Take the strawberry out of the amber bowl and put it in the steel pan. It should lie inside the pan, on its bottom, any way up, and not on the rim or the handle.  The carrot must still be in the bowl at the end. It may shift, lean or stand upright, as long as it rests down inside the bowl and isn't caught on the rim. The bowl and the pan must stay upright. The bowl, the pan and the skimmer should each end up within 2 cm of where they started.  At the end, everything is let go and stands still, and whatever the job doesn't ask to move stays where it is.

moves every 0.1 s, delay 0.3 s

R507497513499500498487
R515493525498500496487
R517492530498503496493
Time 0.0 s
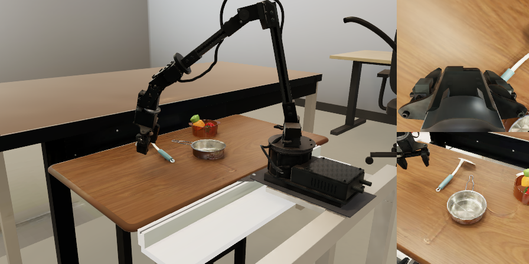C518 R469581461479596516477511403057

R516492530497503497500
R516491530497502497500
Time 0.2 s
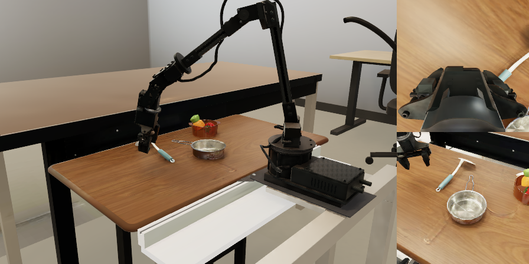C518 R471581466483597516480512403045

R516491529498503497500
R516491529497503498500
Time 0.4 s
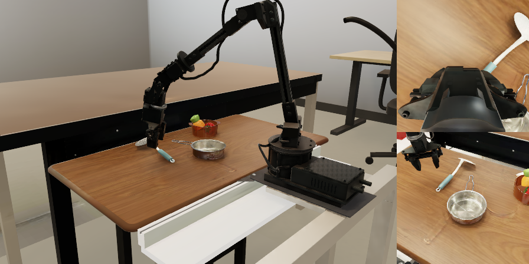C518 R475580471486598514480511403044

R517492529497502497500
R516493529498502497500
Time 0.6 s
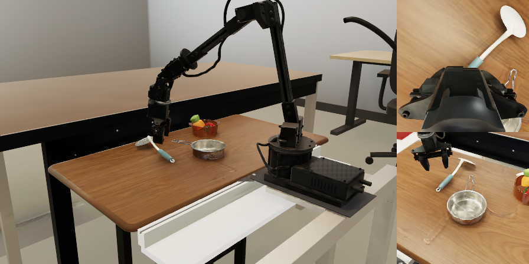C518 R478579478490599513478511403044

R516493529498502497500
R517493531497502496500
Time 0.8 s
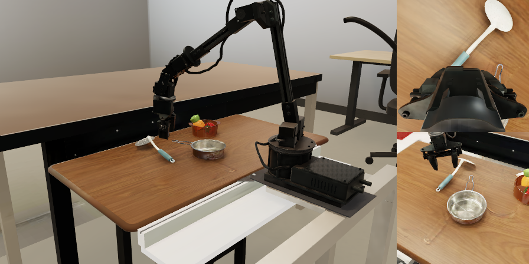C518 R481577483492599511478509403044

R517495529497502496500
R517497528497502497500
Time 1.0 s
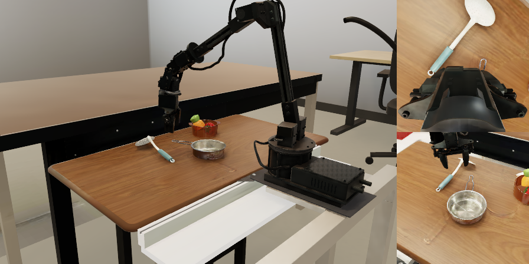C518 R484575489494599511478509403044

R517496530497502496500
R517497529497502496500
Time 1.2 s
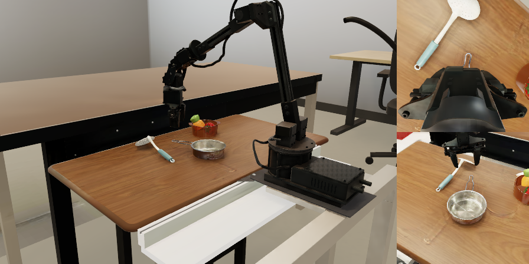C518 R488575495498600509477508403044

R517497530498502496500
R518498530497501496500
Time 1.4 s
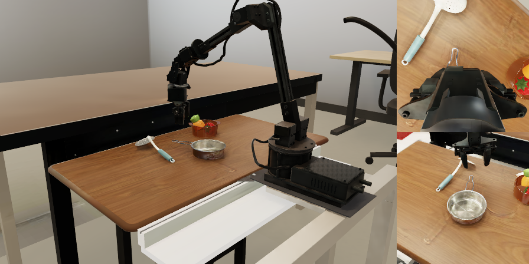C518 R491574501501600507477507403044

R517498529498501496500
R518500530498501496500
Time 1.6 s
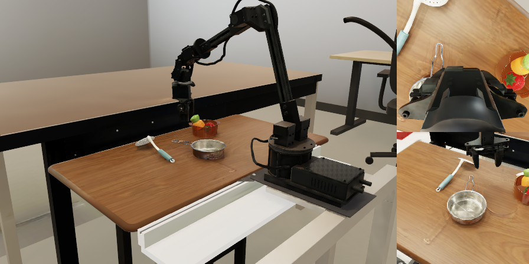C518 R494574506503600505476505403044

R518501531498501495500
R518502530498501495500
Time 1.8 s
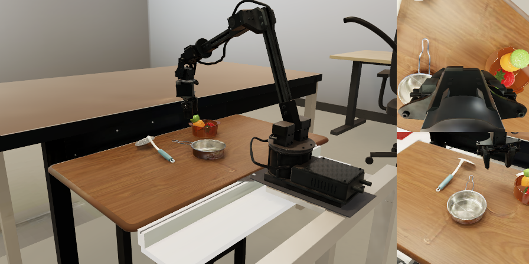C518 R497574512506600503475504403044

R516503524498501496500
R513504519499501496500
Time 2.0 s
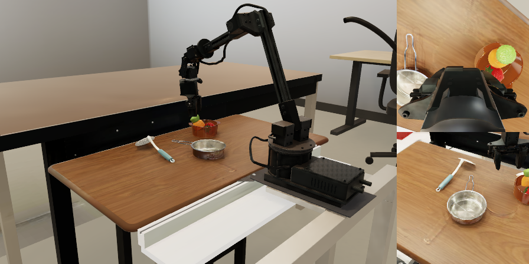C518 R500574518509600501475503403044

R510504515499500497500
R508503511499500497500
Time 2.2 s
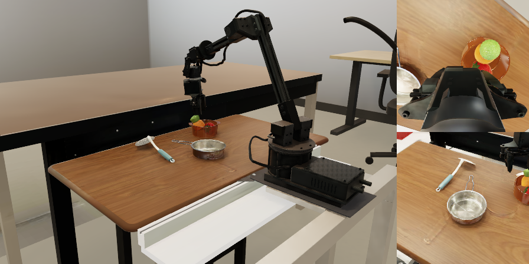C518 R504575524511599500475502403044

R507501510
R506501508499500498500
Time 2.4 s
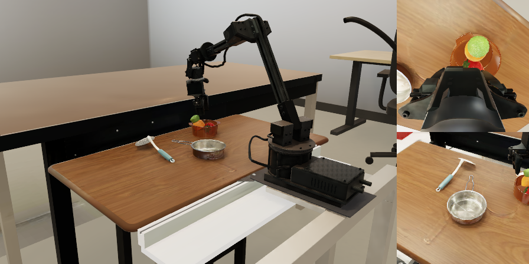C518 R505576526513599499475502403044

R504500505
R503502504499500498500
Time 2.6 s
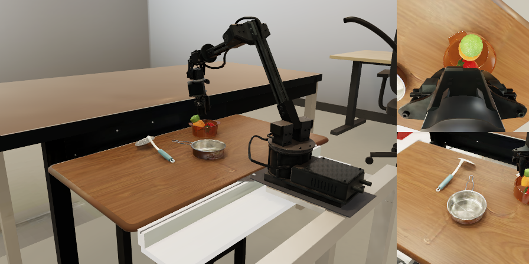C518 R506577529515599498474502403044

R504502504499499497500
R505503504499500496500
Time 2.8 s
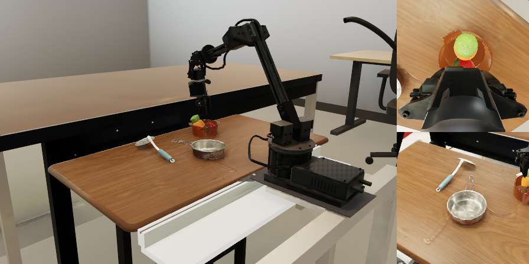C518 R507577530515599497474501404044

R505504504498500496500
R503502503499500497500
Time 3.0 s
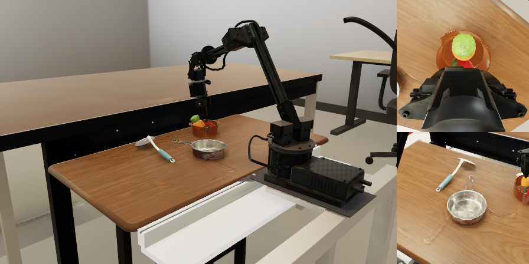C518 R507578530517599497474501403044

R502499502
R502498500
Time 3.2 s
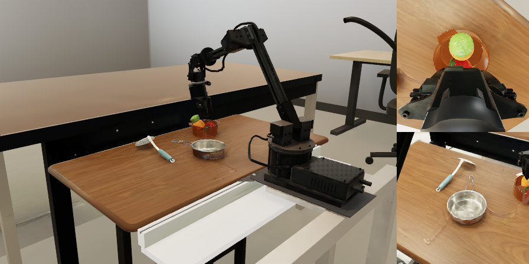C518 R508579531519598495474500403044

R501497500
R502497500
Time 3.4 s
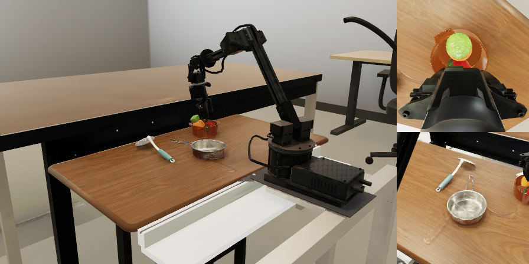C518 R508580531520598495474501403044

R502497500
R500498500
hold
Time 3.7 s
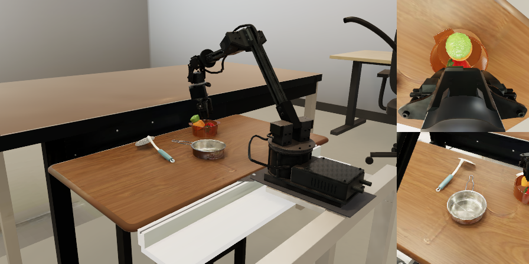C518 R509580531521598495474501403044

hold
hold
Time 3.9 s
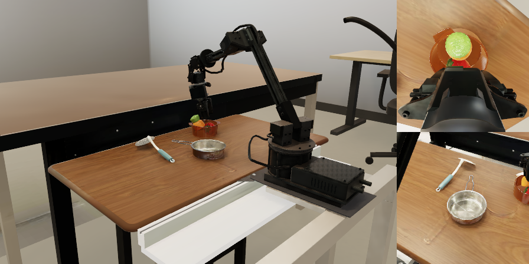C518 R509580531521598495474501403044

R500510499
R500518499
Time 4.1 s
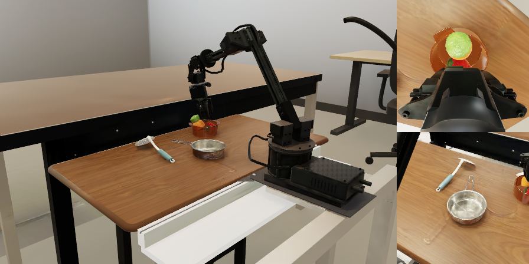C518 R509580531521598495474501403044

R499516500
R501518498
R502517499
R503515498
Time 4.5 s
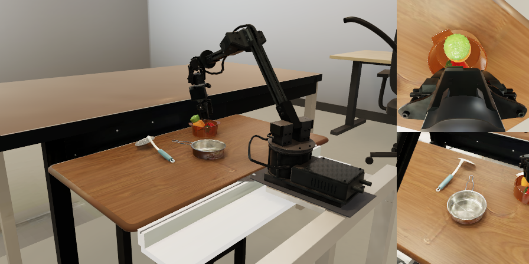C518 R509582532521598496475501403044

R501510499
R501509499
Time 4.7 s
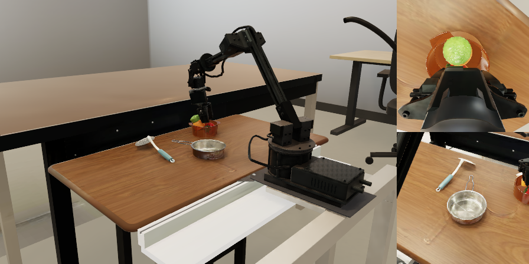C518 R509585532521598496475501403044

R501510499
R502511499
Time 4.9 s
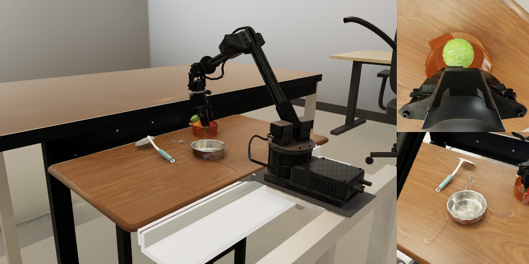C518 R509586531521598496475501403044

R502511499
R503510499
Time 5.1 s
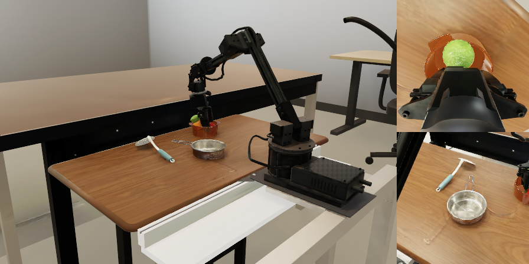C518 R509587531521598496475501403044

R503510499
R502507499499501500494
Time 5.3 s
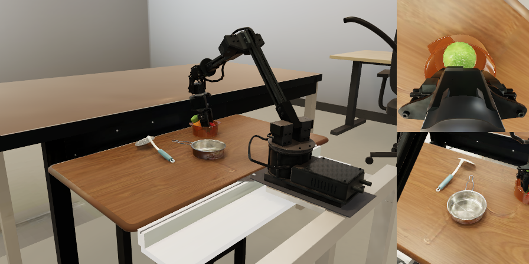C518 R509589531521598496476501403044

R501505500500501500494
R500504500500501500487
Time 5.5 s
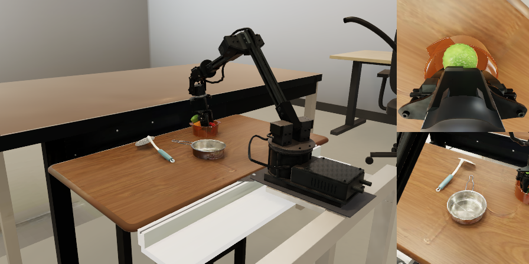C518 R509590531521598496476501403044

R500503500500501500487
R501504500500500500487
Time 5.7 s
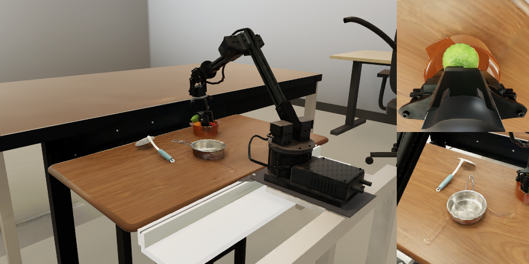C518 R510590531521598496475501403041

R501504500500500500487
R500503500500500500494
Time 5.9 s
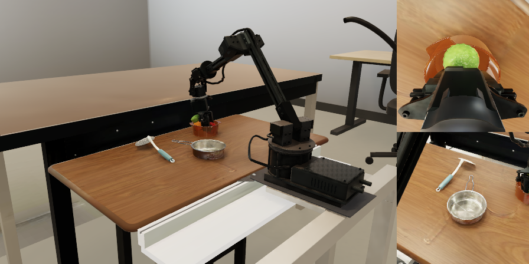C518 R510590531521598496475501403037

R500502500500500500494
R501502500500501500494
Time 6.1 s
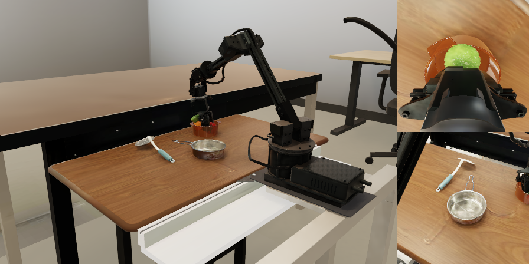C518 R510590531521598496475501403037

R501503500500500500504
R501502500
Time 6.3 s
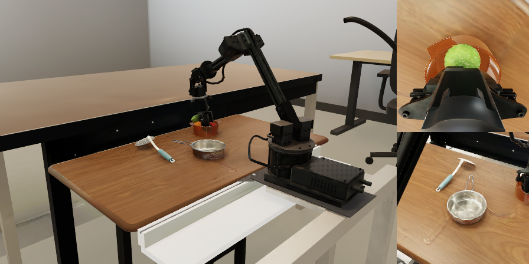C518 R510590531521598496475501403037

hold
hold
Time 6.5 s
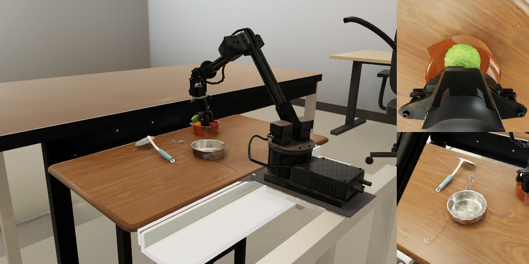C518 R510590531521598496475501403037

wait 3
R499497502
R498493504
R498489504
R498484502
R499477501
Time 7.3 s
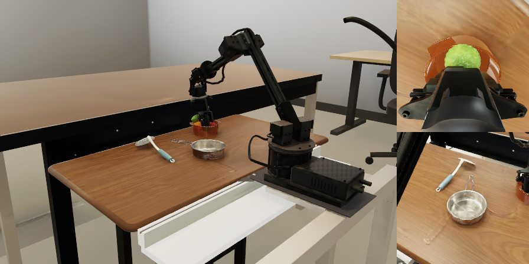C518 R510590532521598496475501403037

R498471501
R498469498501500501504
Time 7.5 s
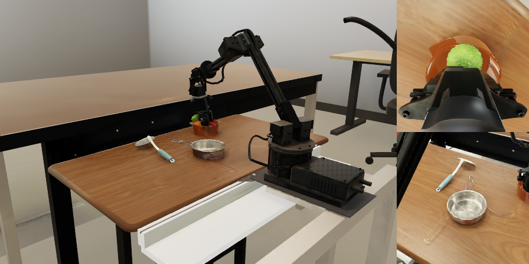C518 R510590532521598495474501403036

R498467495
R496469487
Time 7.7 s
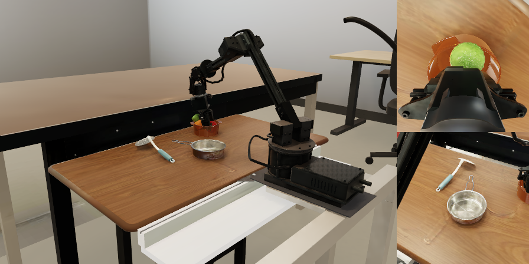C518 R510588531523597493474499404035

R495473479
R495480469
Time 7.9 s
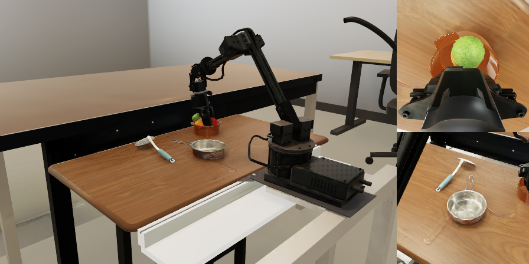C518 R510583531522597494473500404035

R493486462
R492488460
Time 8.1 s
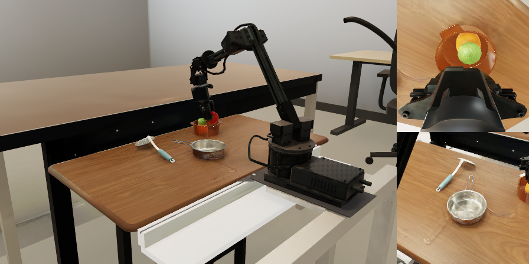C518 R511580528522597493473500404035

R494488475
R494489476
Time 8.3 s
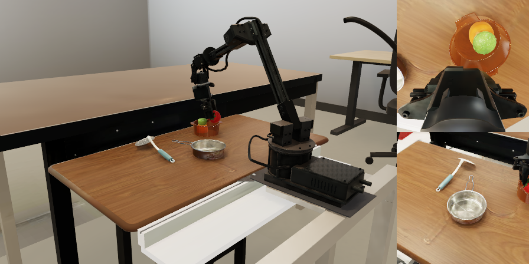C518 R511579521523597493473499404035

R494492468
R493491460
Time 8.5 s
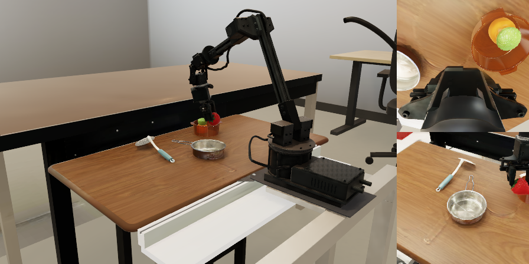C518 R510578516523597493474499403035

R493491474
R494492474
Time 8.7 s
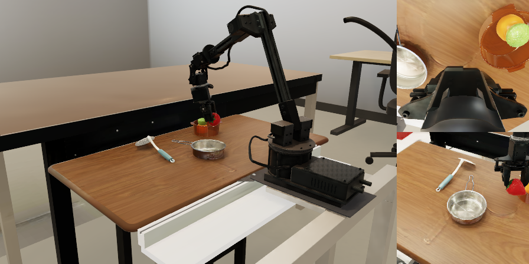C518 R511578511524597493473500404035

R494494469
R494494465
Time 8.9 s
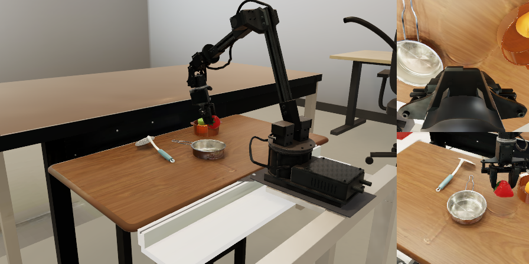C518 R510577505524597494475500403035

R492493473
R494497480
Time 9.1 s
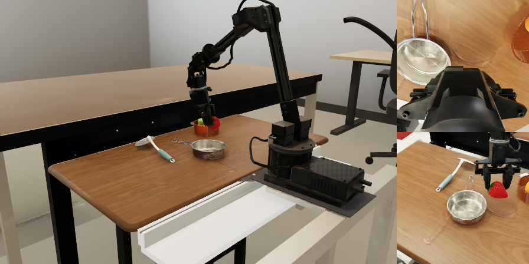C518 R510578500524597494473501404035

R494501482
R495501483
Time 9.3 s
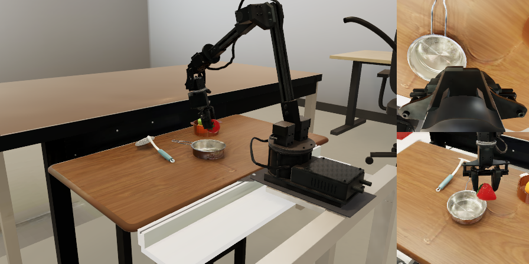C518 R509578494524597494474501403035

R495499486
R495499491
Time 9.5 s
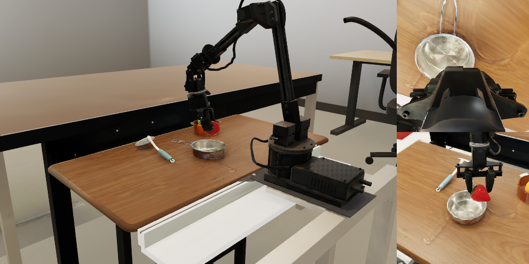C518 R509579491524597495474501403034

R496501493
R495501494
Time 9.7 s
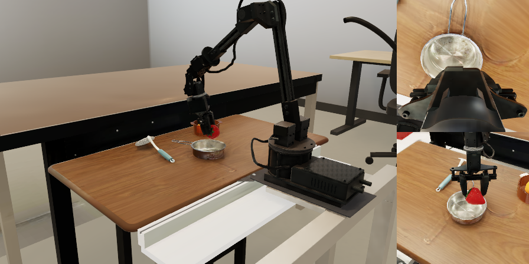C518 R509580489524597495474501403034

R496502494
R495502494
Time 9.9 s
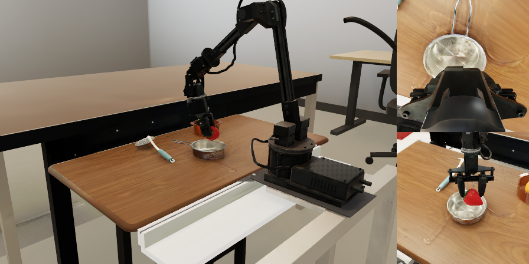C518 R509581489523597495475501403034

R496501495
R496498496
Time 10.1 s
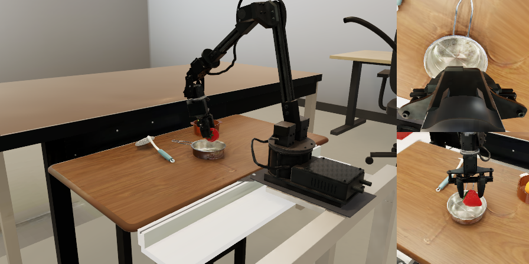C518 R508582488523597496475502403034

R497497496
R496496496
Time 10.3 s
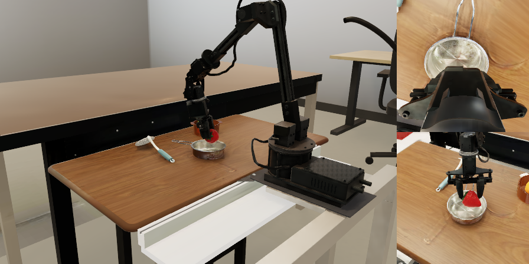C518 R508582488522597497475502403034

R496496497
R496496497
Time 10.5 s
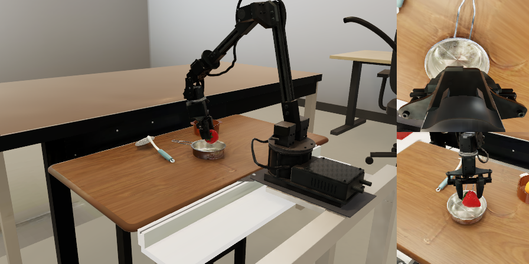C518 R508583488522597496475502403034

R497496498
R499498498
R499498499
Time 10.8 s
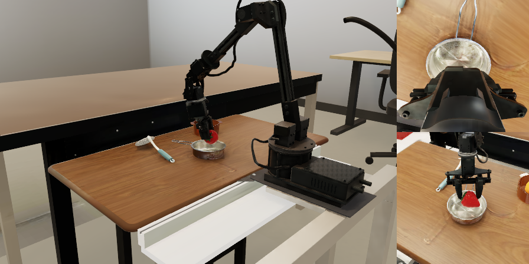C518 R508583487522598496475502403034

hold
hold
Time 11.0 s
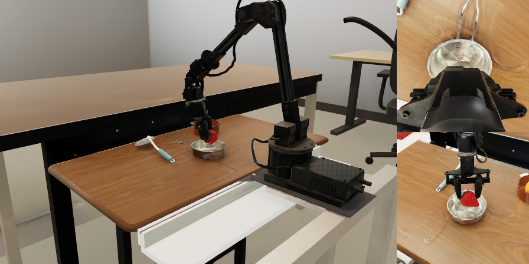C518 R507583487522598496475501403034

R500507501
R501513502
R502514501
R503512500
R503510501
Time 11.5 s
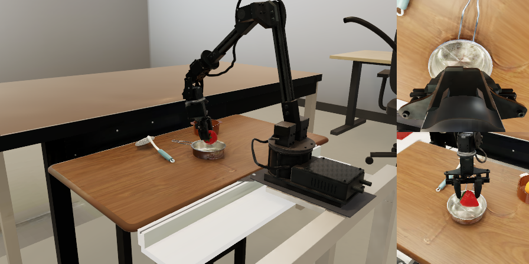C518 R507584487520598496475502403034

R502510501
R502510500
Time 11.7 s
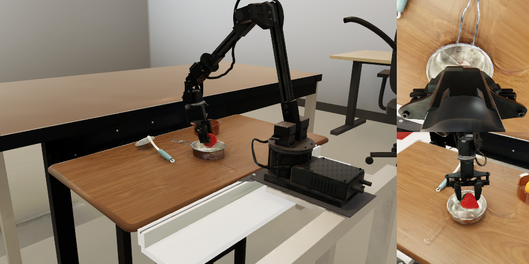C518 R507586487521598496475501403034

R502510500500500500504
R502510500
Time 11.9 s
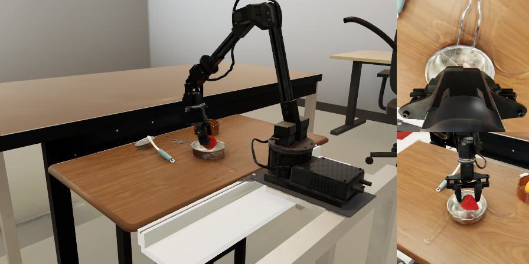C518 R507587487521598496475501403034

R502508500
R502505500
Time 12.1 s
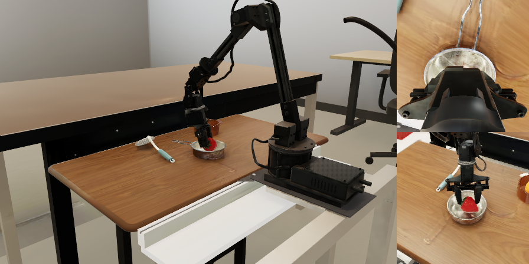C518 R507589487520598496475501403034

R502503500
R502504501
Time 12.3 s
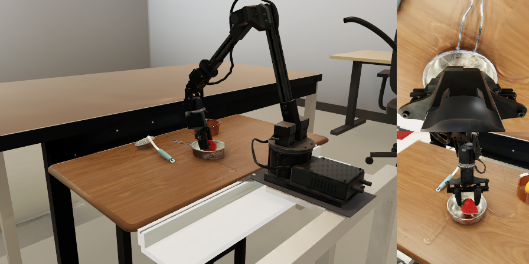C518 R507590487520598496475501403034

R502504501
R502504500
R501503500
R501503500
R501503500
R501502500
hold
R501502499
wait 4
R501502500
R501502500499500499514
R501502499500500499510
R501501499500500499505
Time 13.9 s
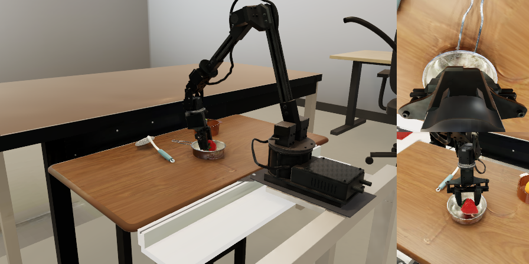C518 R507590487520598496475501403034

R499496501
R499496502
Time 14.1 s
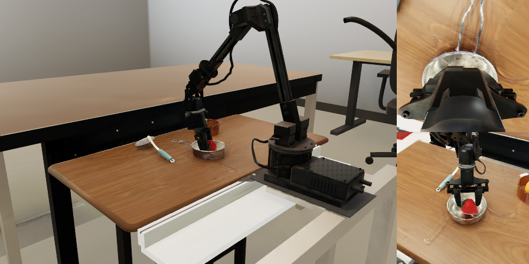C518 R507592487521598495475501403045

R498497501
R499490500
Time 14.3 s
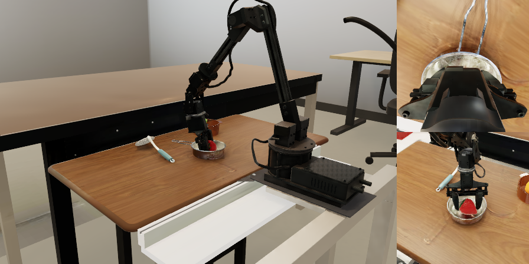C518 R508592487521598495475500403044

R500484501
R500473501
R498464502
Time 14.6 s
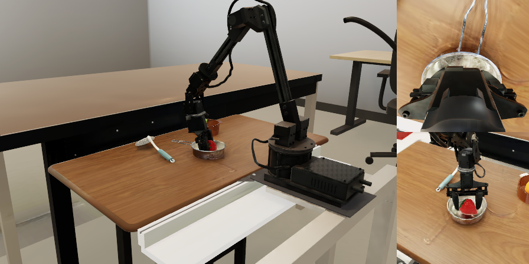C518 R508592486522597494475500403044

R497454502501500502512
R498450502501499502512
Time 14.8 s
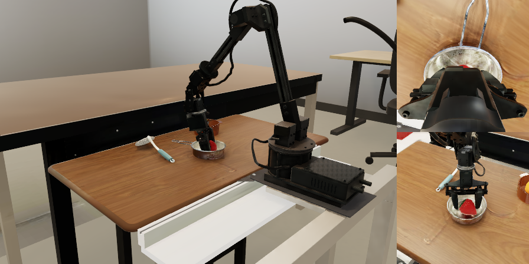C518 R509588486524597493474500403044

R497467502502500502507
R497487502
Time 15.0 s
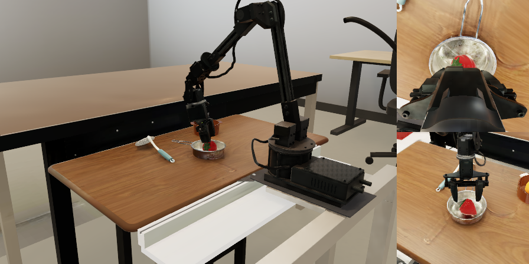C518 R509580486524597493474500403049

R500497500
hold
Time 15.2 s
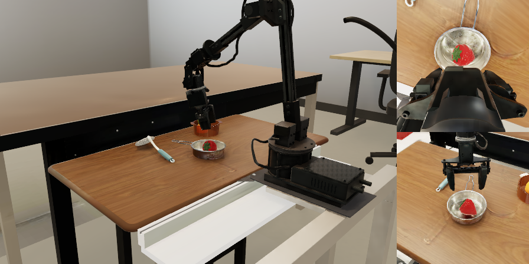C518 R508572487522597495474501403056

hold
hold
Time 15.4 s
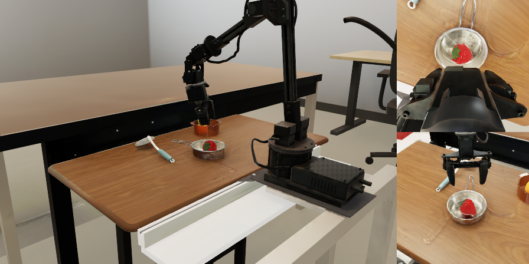C518 R508571486523597495474501403056

hold
hold
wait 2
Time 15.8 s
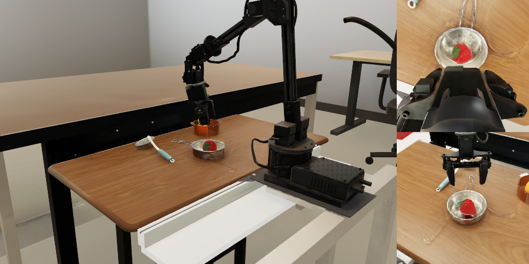C518 R508571486523597495474501403056

hold
hold
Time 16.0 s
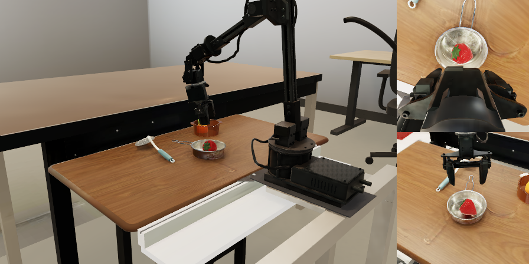C518 R508571486523597495474501403056

hold
hold
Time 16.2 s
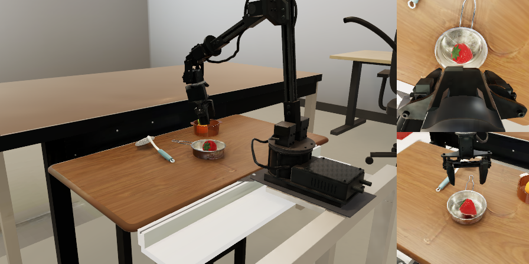C518 R508571487523597495474501403056

hold
hold
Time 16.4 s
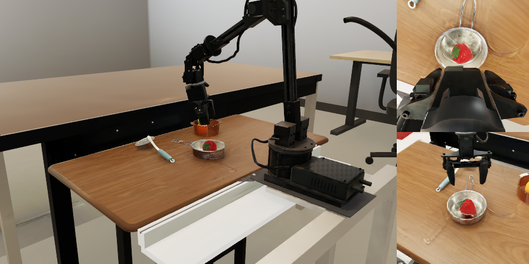C518 R508571487523597495474501403056

done
